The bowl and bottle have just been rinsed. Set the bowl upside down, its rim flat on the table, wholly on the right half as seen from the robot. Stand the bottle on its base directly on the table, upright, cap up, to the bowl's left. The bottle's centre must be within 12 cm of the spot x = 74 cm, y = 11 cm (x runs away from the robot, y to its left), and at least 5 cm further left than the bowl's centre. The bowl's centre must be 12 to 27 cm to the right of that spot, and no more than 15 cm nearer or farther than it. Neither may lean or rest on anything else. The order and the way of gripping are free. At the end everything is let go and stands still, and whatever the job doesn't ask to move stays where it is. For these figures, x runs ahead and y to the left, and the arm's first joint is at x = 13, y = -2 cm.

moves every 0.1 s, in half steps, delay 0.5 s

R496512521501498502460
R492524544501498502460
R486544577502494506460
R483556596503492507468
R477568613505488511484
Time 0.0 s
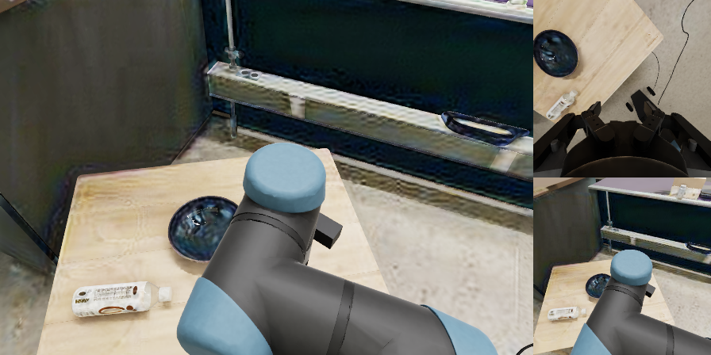C549 R511634300500600499580499439085

R475572618507486512492
R473578619509482516500
R473580619510480520500
R471584613511478521500
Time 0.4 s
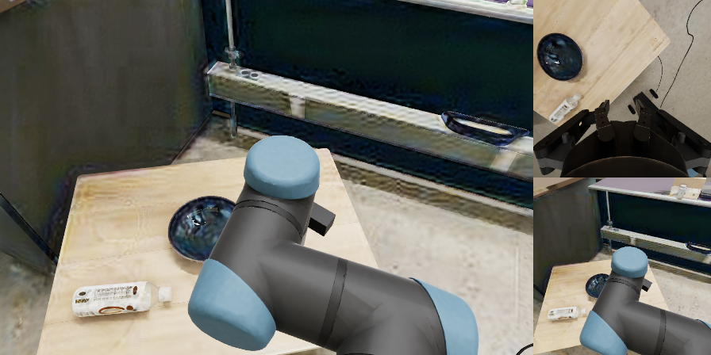C549 R509641312498600500581502442044

R470586612512474523500
R470584590512474523500
R472580574511476521500
R479564543508486514500
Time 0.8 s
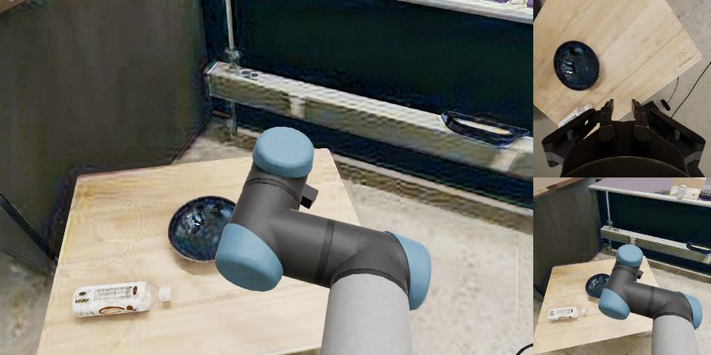C549 R505652331490599504586511450037

R485552526503492507500
R491526506
R496514500
R498504496
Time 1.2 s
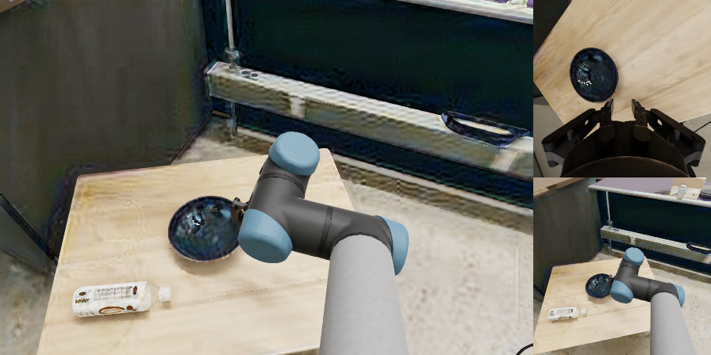C549 R499669352473596510590529467037

R498504496
R498504496
R498504496
R499504498
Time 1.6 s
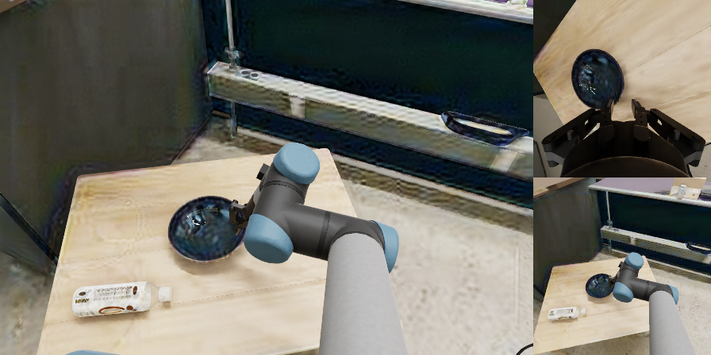C549 R498675355470595511590532470037

hold
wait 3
R505518511503500507500
R511536521504500516500
R510552530509500529500
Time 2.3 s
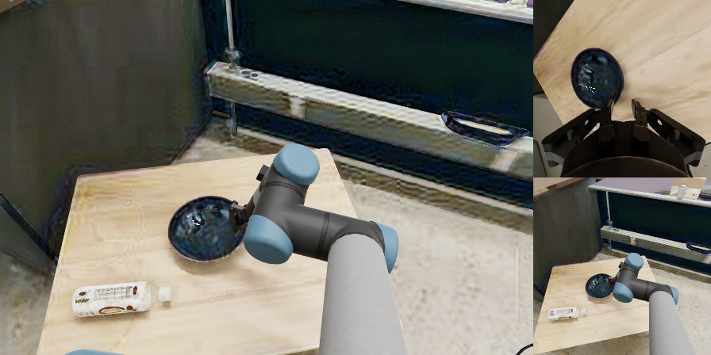C549 R497675355469595510590532470037

R506556530511500537500
R494556526514500540500
R484556524511500539500
R473552518507500523500
R470550512501502508500
R473538507
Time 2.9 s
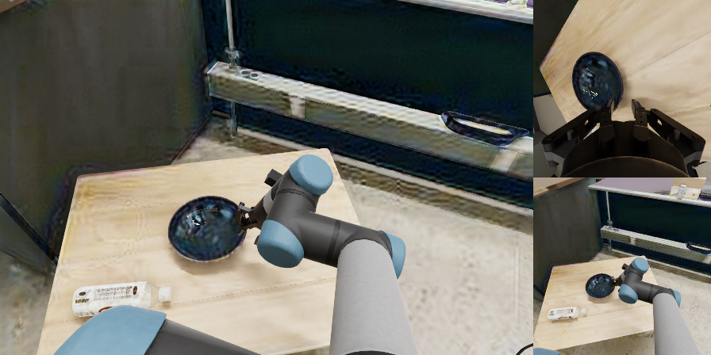C549 R499683360455588515584547473037

R479532506
R489516505
R494508502
hold
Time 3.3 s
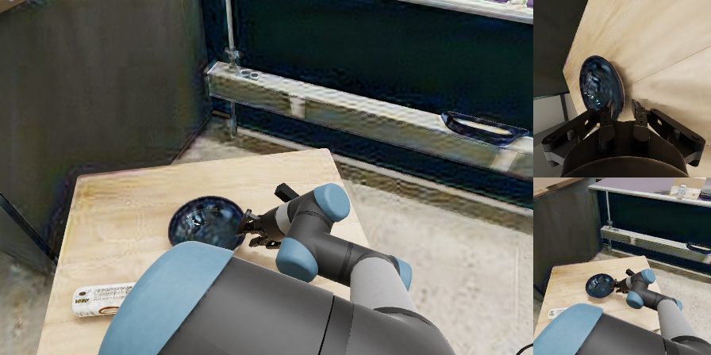C549 R494693363441579519575562475037

hold
R500500500500500500463
R500500500500500500463
R500500500500500500464
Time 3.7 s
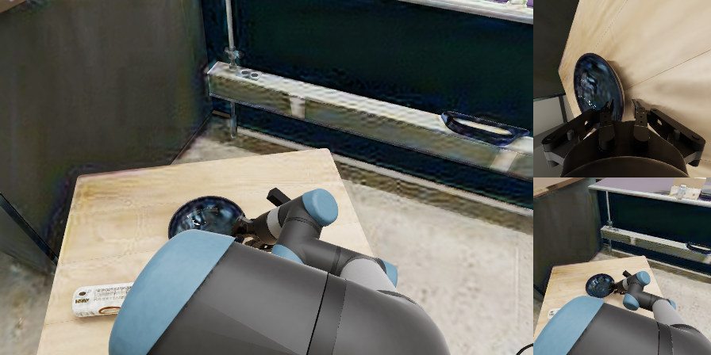C549 R492696364442579519575561475037

R500500500500500500480
R500500500500500500490
R500500500500500500490
R500500500500500500490
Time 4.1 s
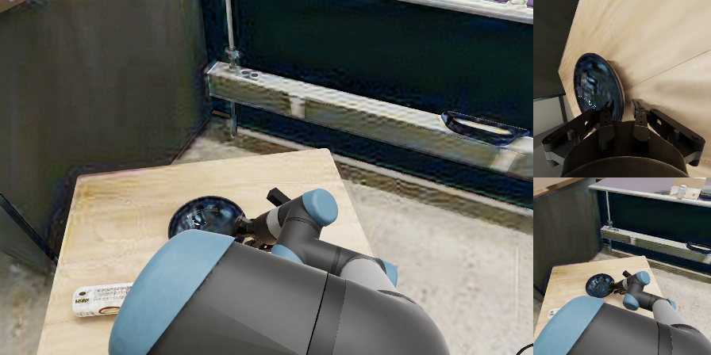C549 R492697364442579519575561475028

hold
hold
hold
hold
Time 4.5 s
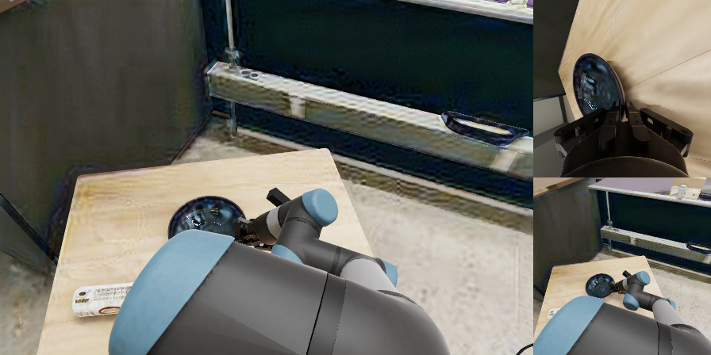C549 R492696364442579519575561475010

R502478499501500497490
R503456501500500494490
R512432502494498481490
R521424504490500470490
R533418506487500458490
R537420506487500453490
R540422508486498450490
R540426508486500450490
R541428509486500450490
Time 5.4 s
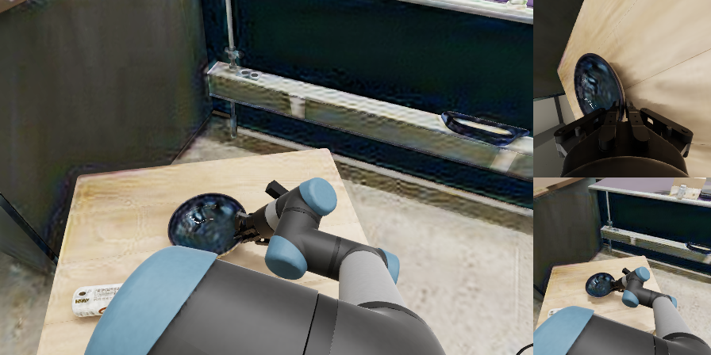C549 R494688364450585515581552473010

R542430507486500450490
R542432507486500450490
R542436507484500450490
R542440509484500450490
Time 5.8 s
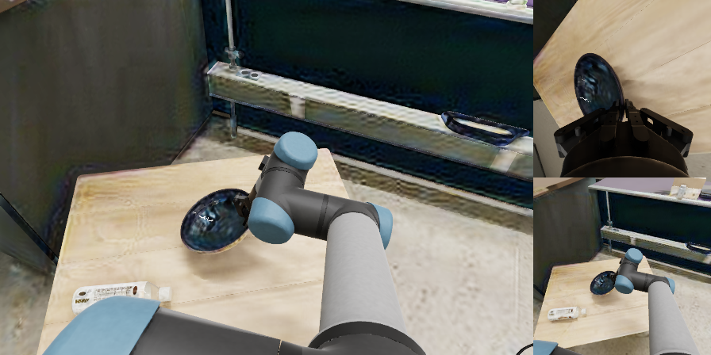C549 R501675364479598506593522469010

R542444507484500450490
R542448507486500450490
R540452508486500450490
R540456508485500448490
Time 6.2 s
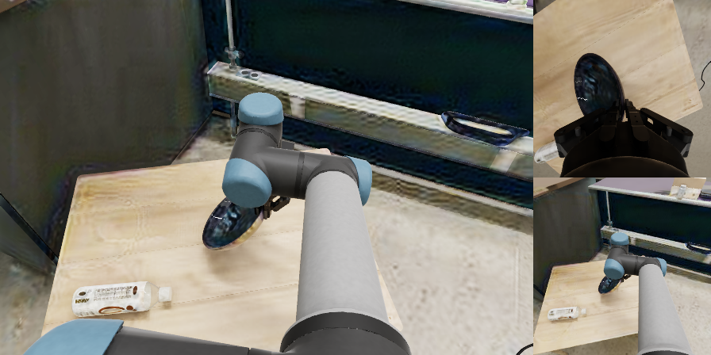C549 R509664365511599496594488469010

R540460508483500448490
R540466508484500450490
R538470508484500450490
R535480507484500450490
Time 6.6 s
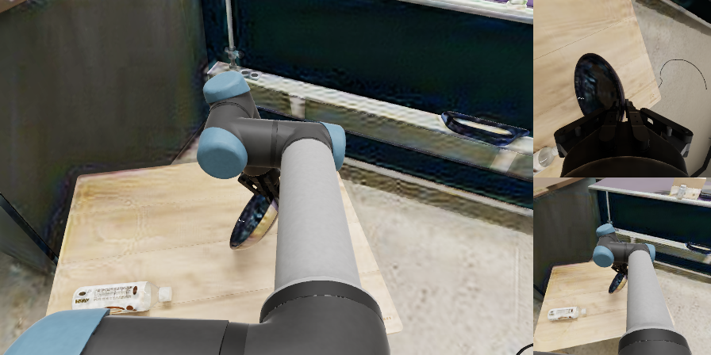C549 R516654366542590486585456472010

R533484508483500448490
R533496508486500450490
R532502509486498450490
R527520508487498451490
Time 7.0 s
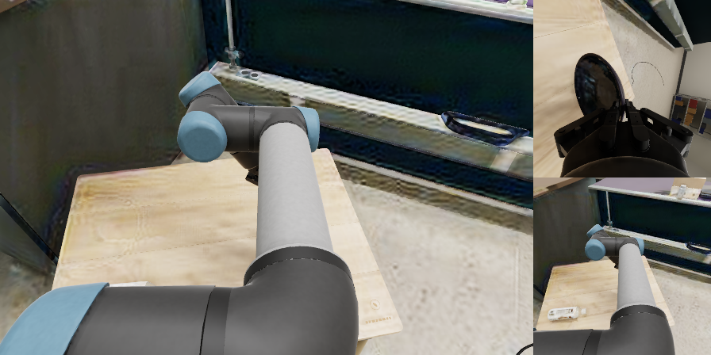C549 R523649367565572478569431478010

R523530508486498454490
R513546505489500463490
R509552505491500471490
R502548504496500484490
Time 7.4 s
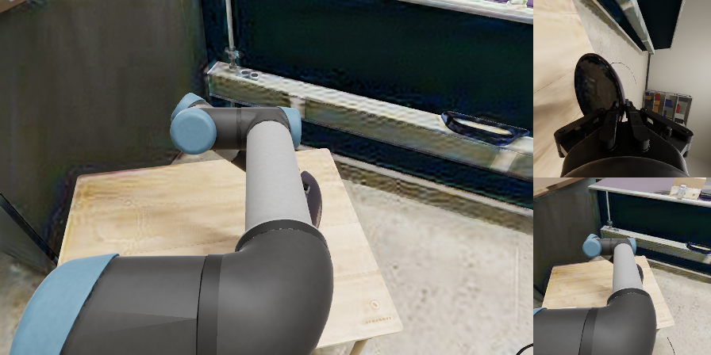C549 R530648368586541471539409487010

R502536504499500492490
R499516503
R501506502
hold
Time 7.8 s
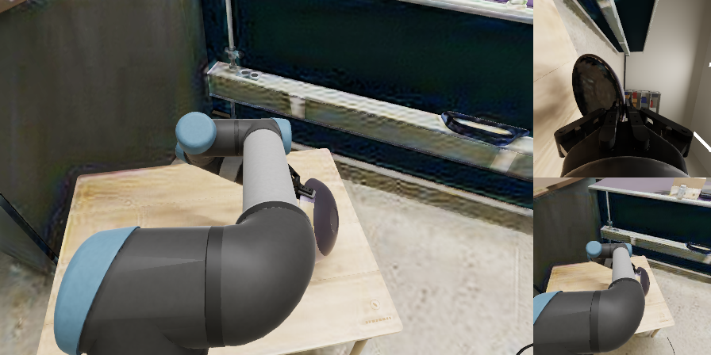C549 R533654368593518469517402495010

hold
R491498504503498507517
R480500508506500515517
R468514511510500530517
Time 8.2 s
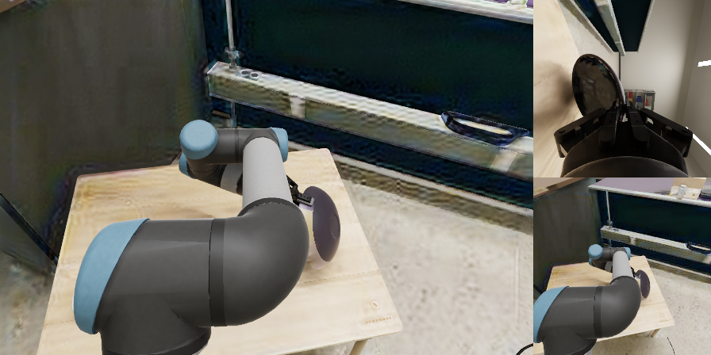C549 R533660369594513468512401496010

R461528511513500538508
R465534510514498544500
R469530508515500541500
R483516505509500527500
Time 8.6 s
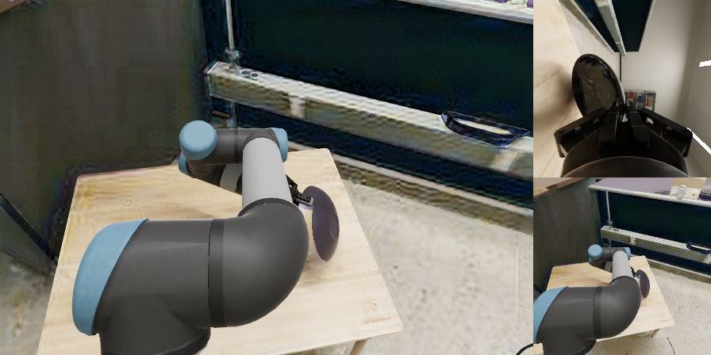C549 R532661369594515469515401495015

R492504501505500511500
R500496500
R502494499
R502494499
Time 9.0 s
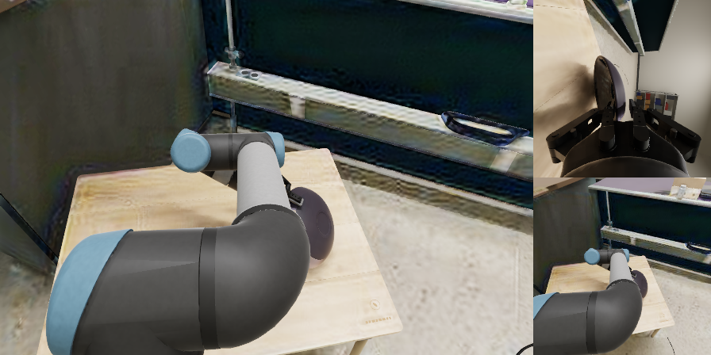C549 R525667371586542471540409487027

R500494500
hold
hold
R493508503504500509540
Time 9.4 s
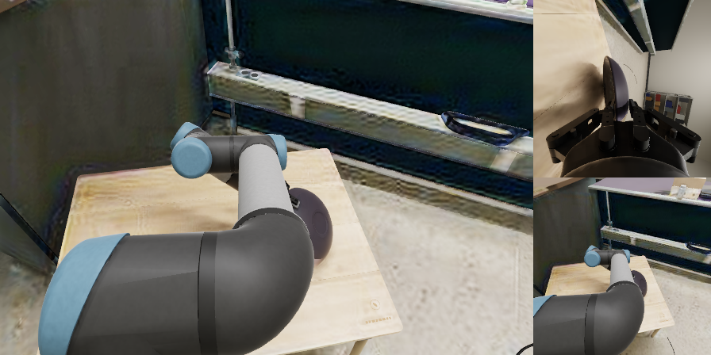C549 R524668372584547472545412486027

R487518505506500519540
R481532506509500529540
R481540506511500532540
R477554507511500532531
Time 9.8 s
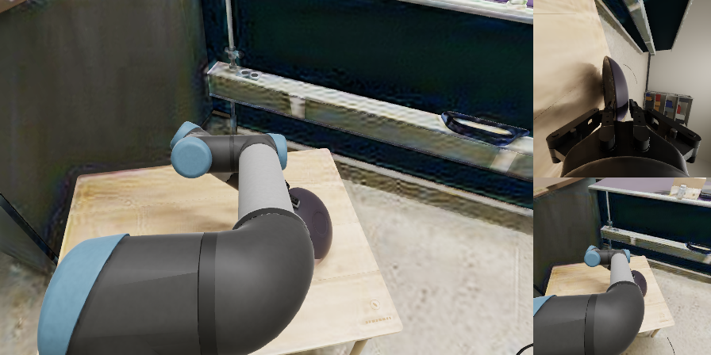C549 R524668372584547472545412485027

R477560507508500529519
R475566508506500519506
R474568506502500510500
R474564506
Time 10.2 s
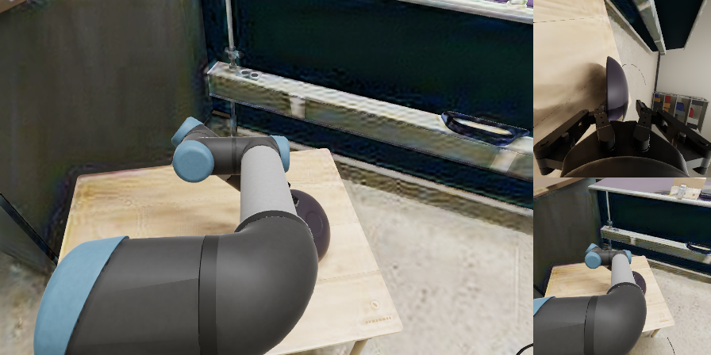C549 R522671373577558475555419482060

R476558505
R483546505498500496500
R487540505498500494500
R493528503
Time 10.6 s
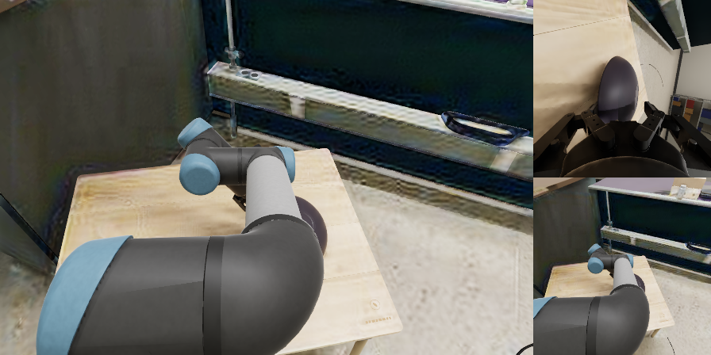C549 R517683374566572479568430477085

R494522502
R489512505
R479510506
R468508511
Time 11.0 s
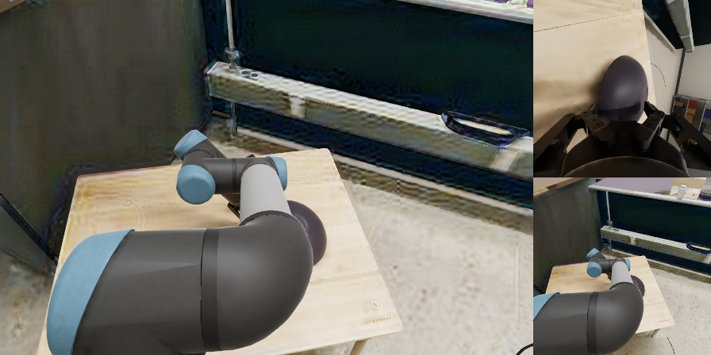C549 R513691375567571478567430478085

R461508511
R458504513
R456502514
R460498512
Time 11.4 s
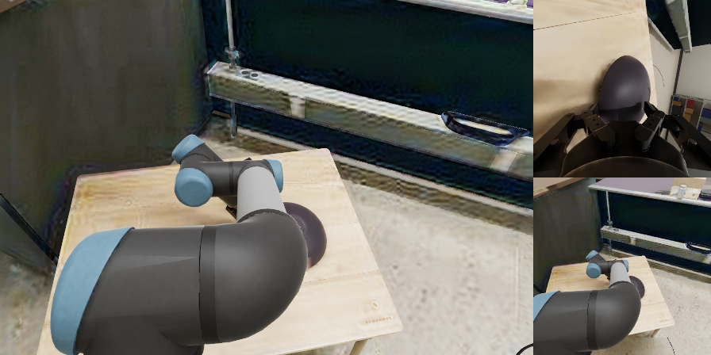C549 R511693376568570478567429478085

R463494511
R479496506
R488502503
R497508499
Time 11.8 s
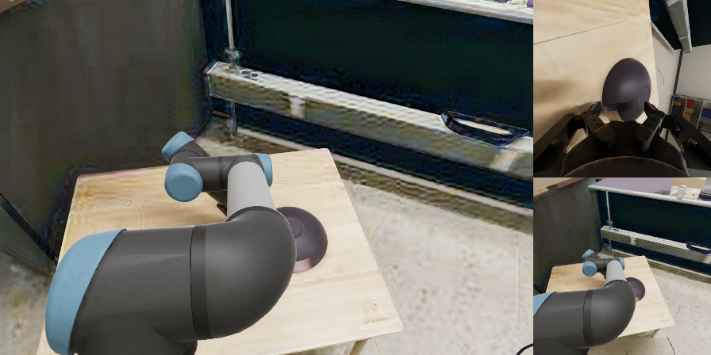C549 R505693378568570478566429478085

R497508499
R498508501
R498508501
R500506500
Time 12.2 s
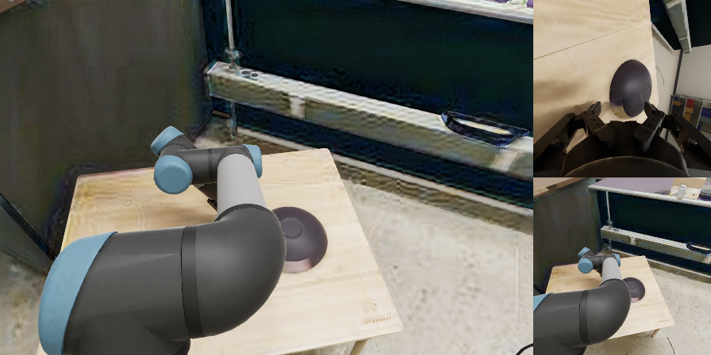C549 R500691380568570478566429478085

hold
hold
hold
hold
hold
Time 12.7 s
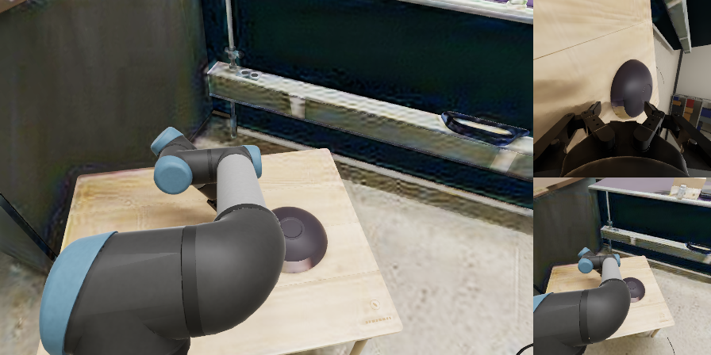C549 R500692380568570478567429478085

R492478497500504500480
R484454493501506502480
R471434477505520513481
R466430464510532524500
R458434446514548535500
R455438438515552537500
R454448430516554539500
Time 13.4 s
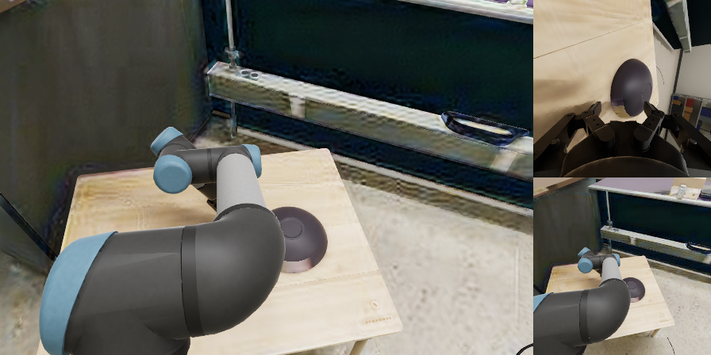C549 R499690379568570477566429478076

R453456428516554539500
R455466426516554539500
R454472424514554540500
R453478422514554540500
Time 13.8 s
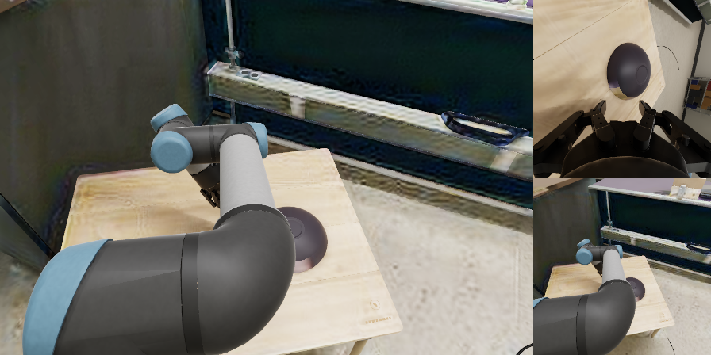C549 R492680372549581468570441459065

R451484423516554539500
R449490423516554539500
R450494425516554539500
R449504428513554538500
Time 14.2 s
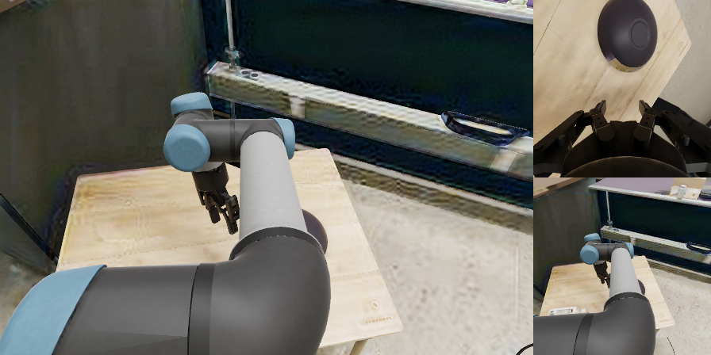C549 R482673357511593465561466428065

R447512429515552537500
R448524441513544531500
R452530452511536526500
R463534472505520513500
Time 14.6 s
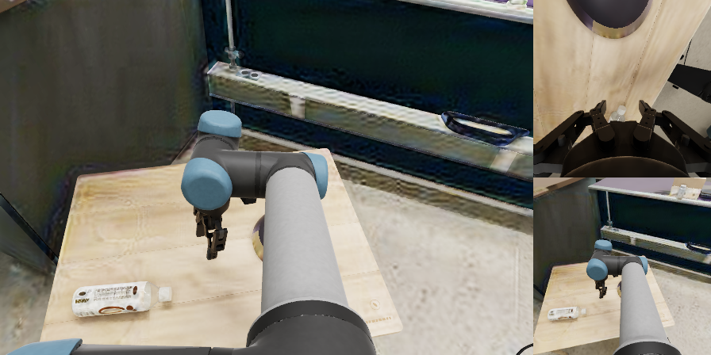C549 R473672342476594476538486409065

R474532483502508506500
R487518495
R496508495
hold
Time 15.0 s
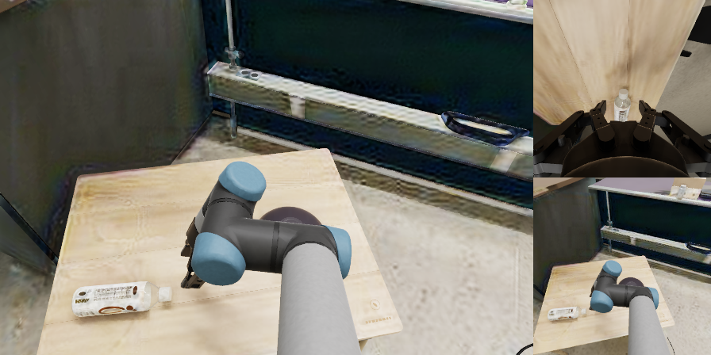C549 R464675332454588492514498401065

hold
hold
hold
R487518501
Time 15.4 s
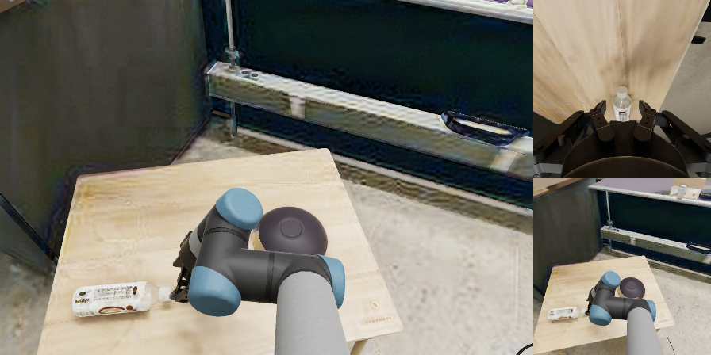C549 R460680329450586496508500400065

R475538502
R461564501
R456574498500498500500
R459570495
R464560495
R474544495
R480536498
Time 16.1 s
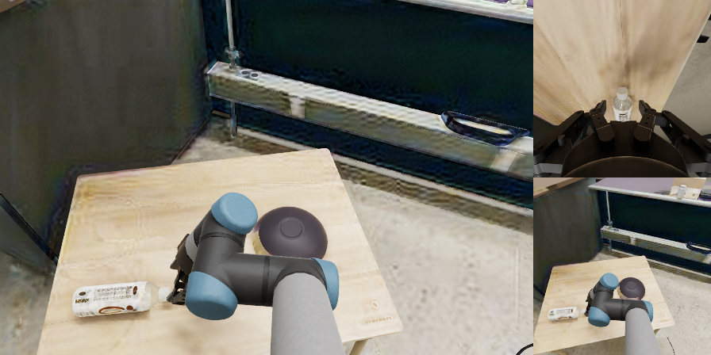C549 R456686329450586496508500400065

R490520497
R495510498
hold
hold
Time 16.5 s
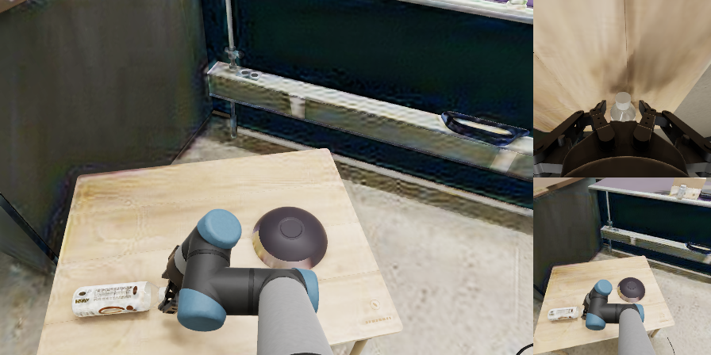C549 R450696329450587496509501400065

hold
R499502498500500500460
R499500498500500500460
R500500500500500500460
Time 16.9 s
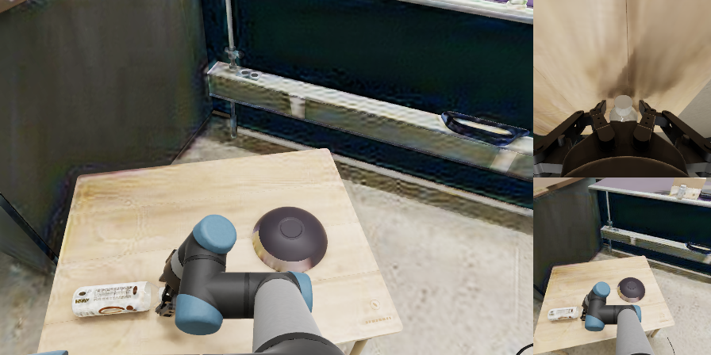C549 R448699329450587496509500400065

R500500500500500500460
R501500502500500500467
R500500500500500500467
R500500500500500500468
hold
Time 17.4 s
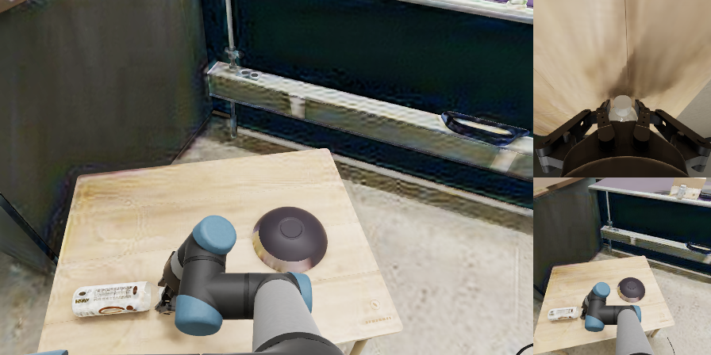C549 R448699328450586496509500400033

hold
hold
hold
R501474502500500496490
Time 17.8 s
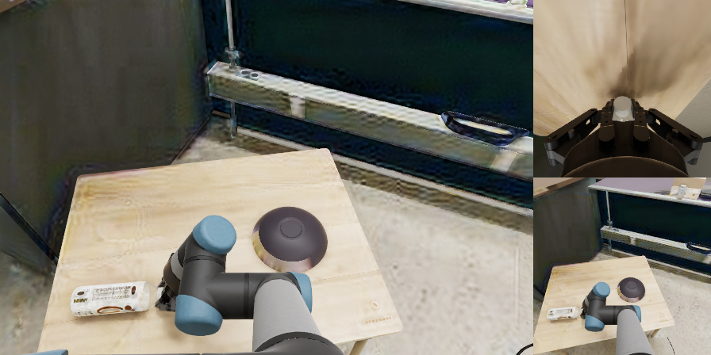C549 R448699328450586496509500400032

R501450502501500491490
R507414512503498475490
R513398521505496464490
R522386538507488449490
R525390546508482445490
R529400555511478442490
R529406555513476441490
R531416559517474441490
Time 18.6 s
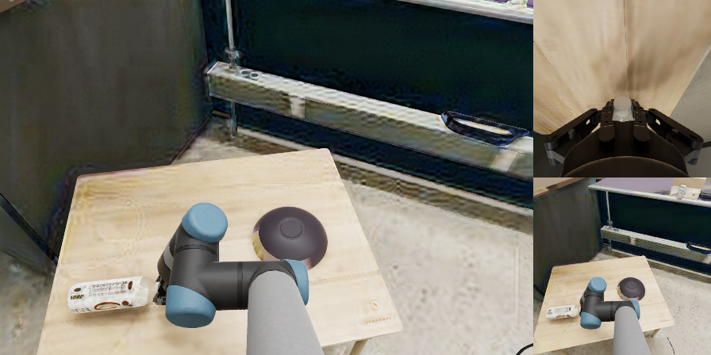C549 R449690329459591496509500400032

R531422559518472443490
R531434559519472447490
R531440559521470446490
R529448561524470447490
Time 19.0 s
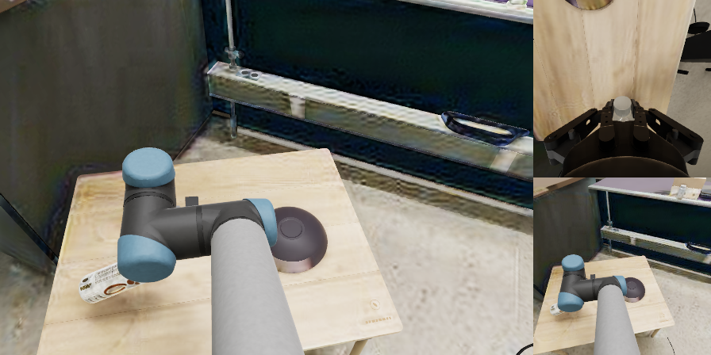C549 R454671337493600498520499402032

R530450563526470448490
R528458564530470451490
R528464564530470453490
R527478560531470455490
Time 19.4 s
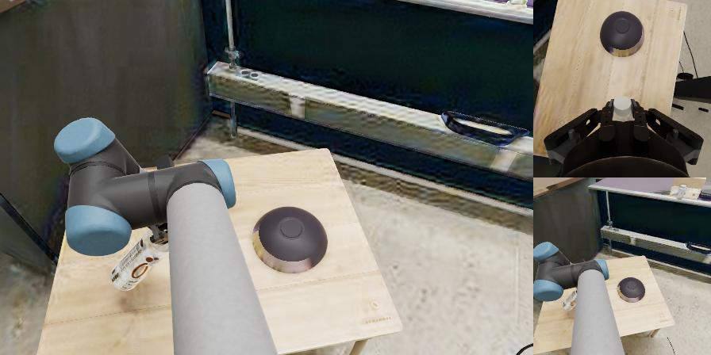C549 R459657348528595511537500407032

R528484558532472457490
R521510546528476467490
R518530538522480474490
R508544520510488487490
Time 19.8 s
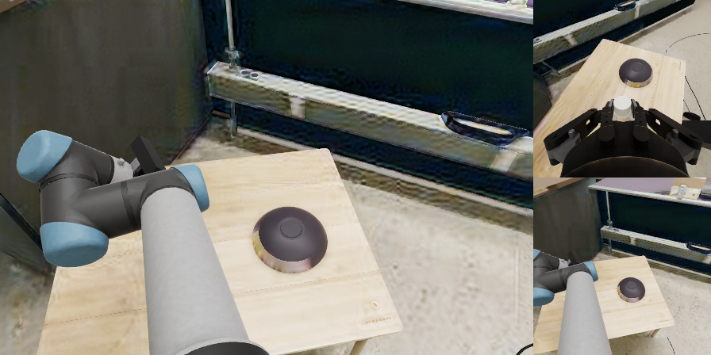C549 R465649360553578535555500416032

R506544509504496494490
R502526499
R502514499
hold
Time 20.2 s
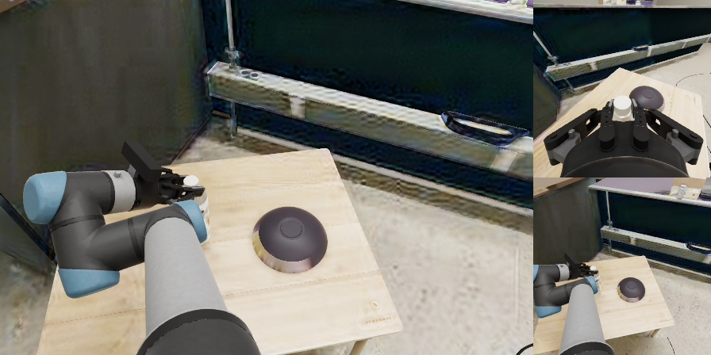C549 R470647370561554558568501427032

hold
R502502499
R502504499
R500506500
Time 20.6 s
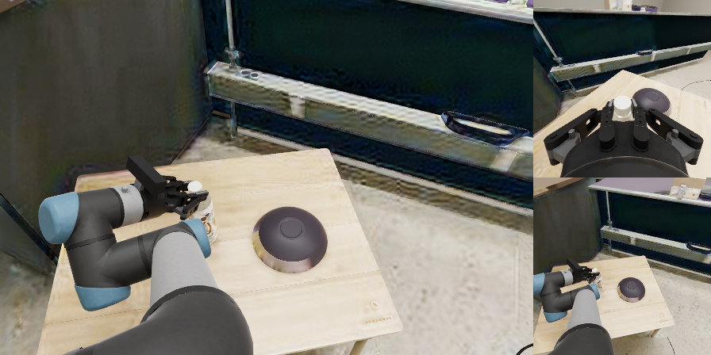C549 R470653372561550561571500429032

R500508500
R500506500
R500506500
R500506500
R500508500
R500504500
R500504500
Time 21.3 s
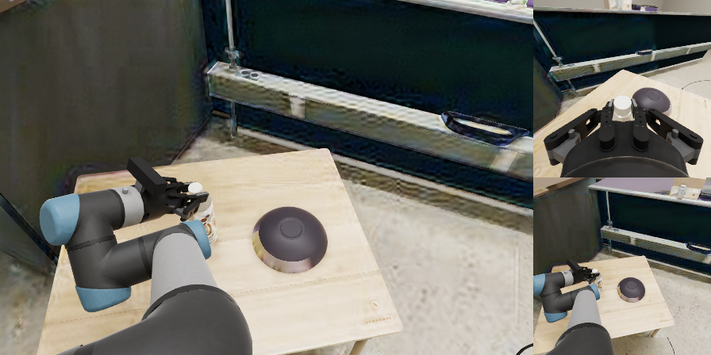C549 R470655371561550561571500429032

R500504500
R500506500
R500506500
R500506500
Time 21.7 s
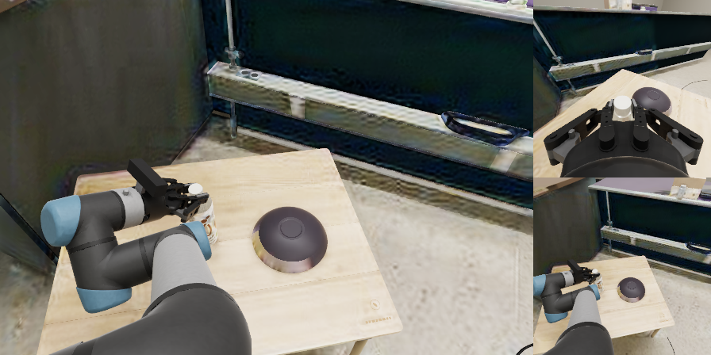C549 R470655371561550561571500429032

R500506500
R500508500
R500508500
R500506500
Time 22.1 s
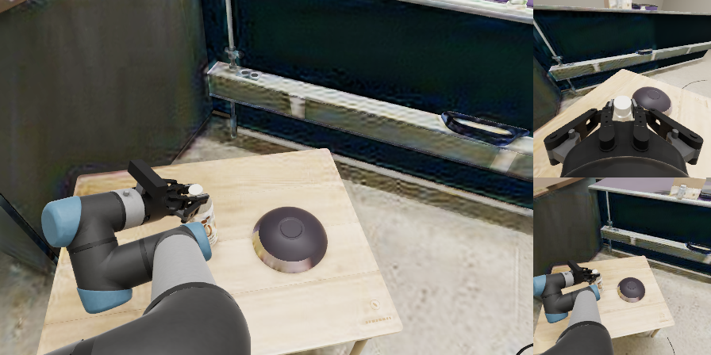C549 R470656371561550561571500429032

R500500500
hold
R500498500
hold
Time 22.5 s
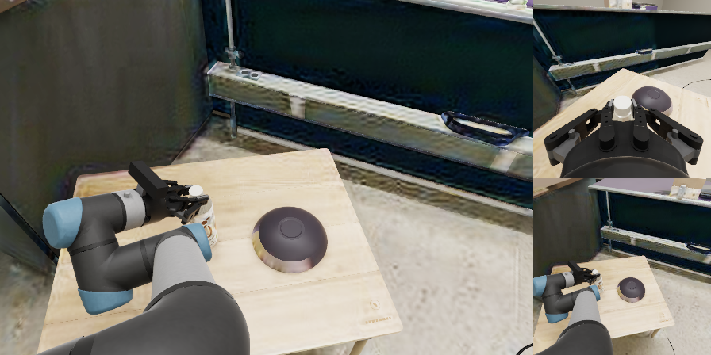C549 R470657372561550561571500429032

hold
R498500501500500500540
R498500501500500500540
R487488488500500500540
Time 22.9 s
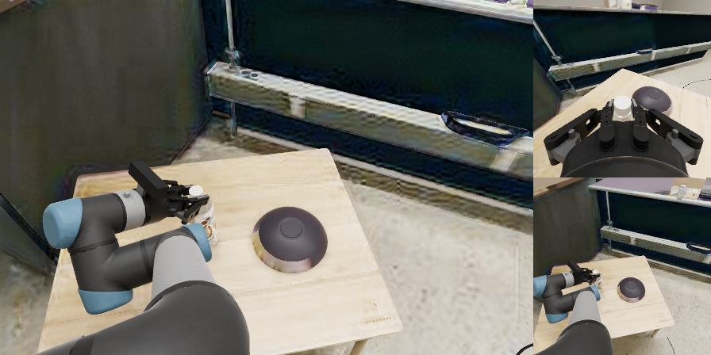C549 R470657371561550561571500429032

R472476475500500500540
R454452456503500501531
R447438448503500501519
R448430448502500499506
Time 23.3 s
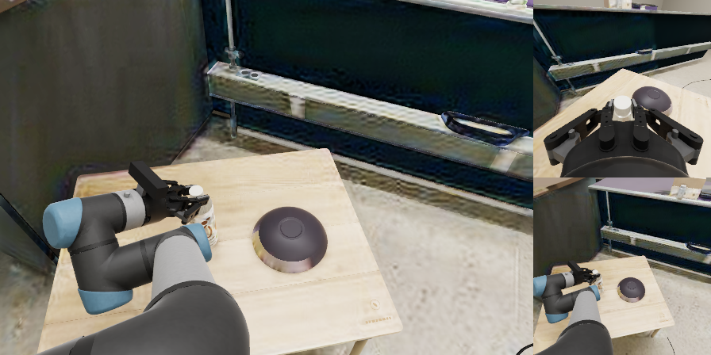C549 R470657371562550561570500429040

R456432455
R467444468
R476456478
R487476490
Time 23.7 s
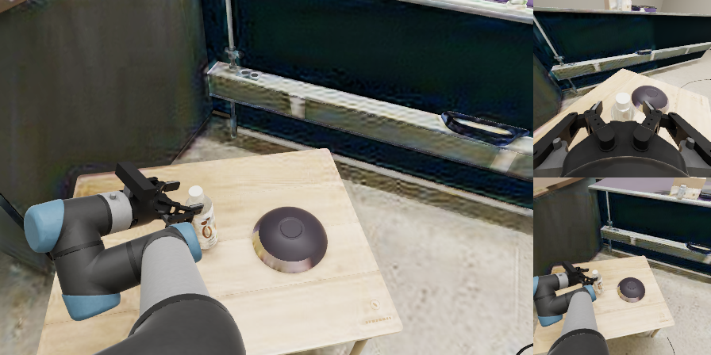C549 R464650365561550561571500429084

R494486496
R498494501
R498494501
R500496500
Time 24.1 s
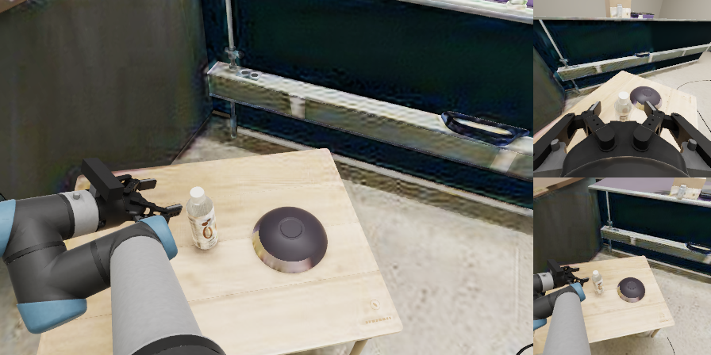C549 R457641358562550561570500429085

hold
hold
hold
hold
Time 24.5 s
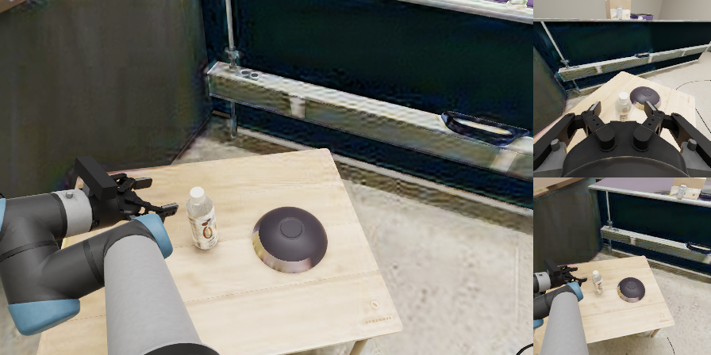C549 R457640358562549561570500429085

hold
hold
hold
hold
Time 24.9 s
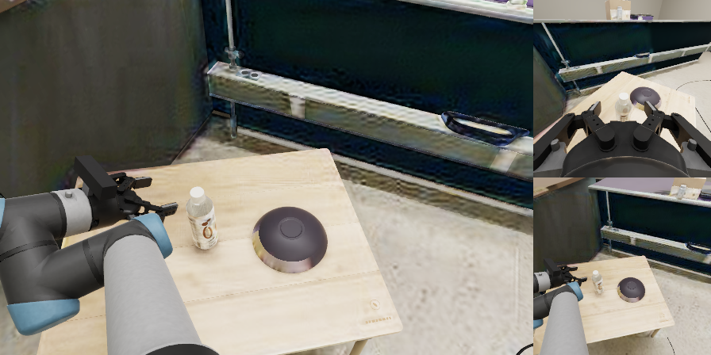C549 R457639358562549561570500429085

hold
hold
hold
hold
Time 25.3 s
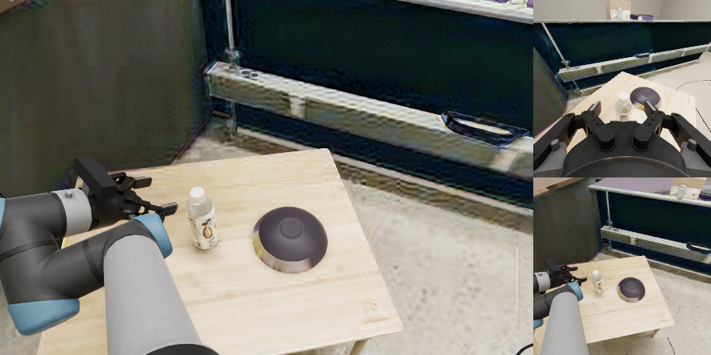C549 R457639358562549561570500429085

hold
hold
hold
hold
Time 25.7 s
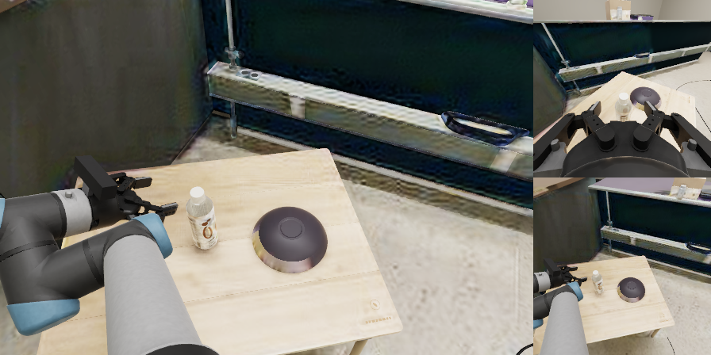C549 R457639358562549561570500429085

done
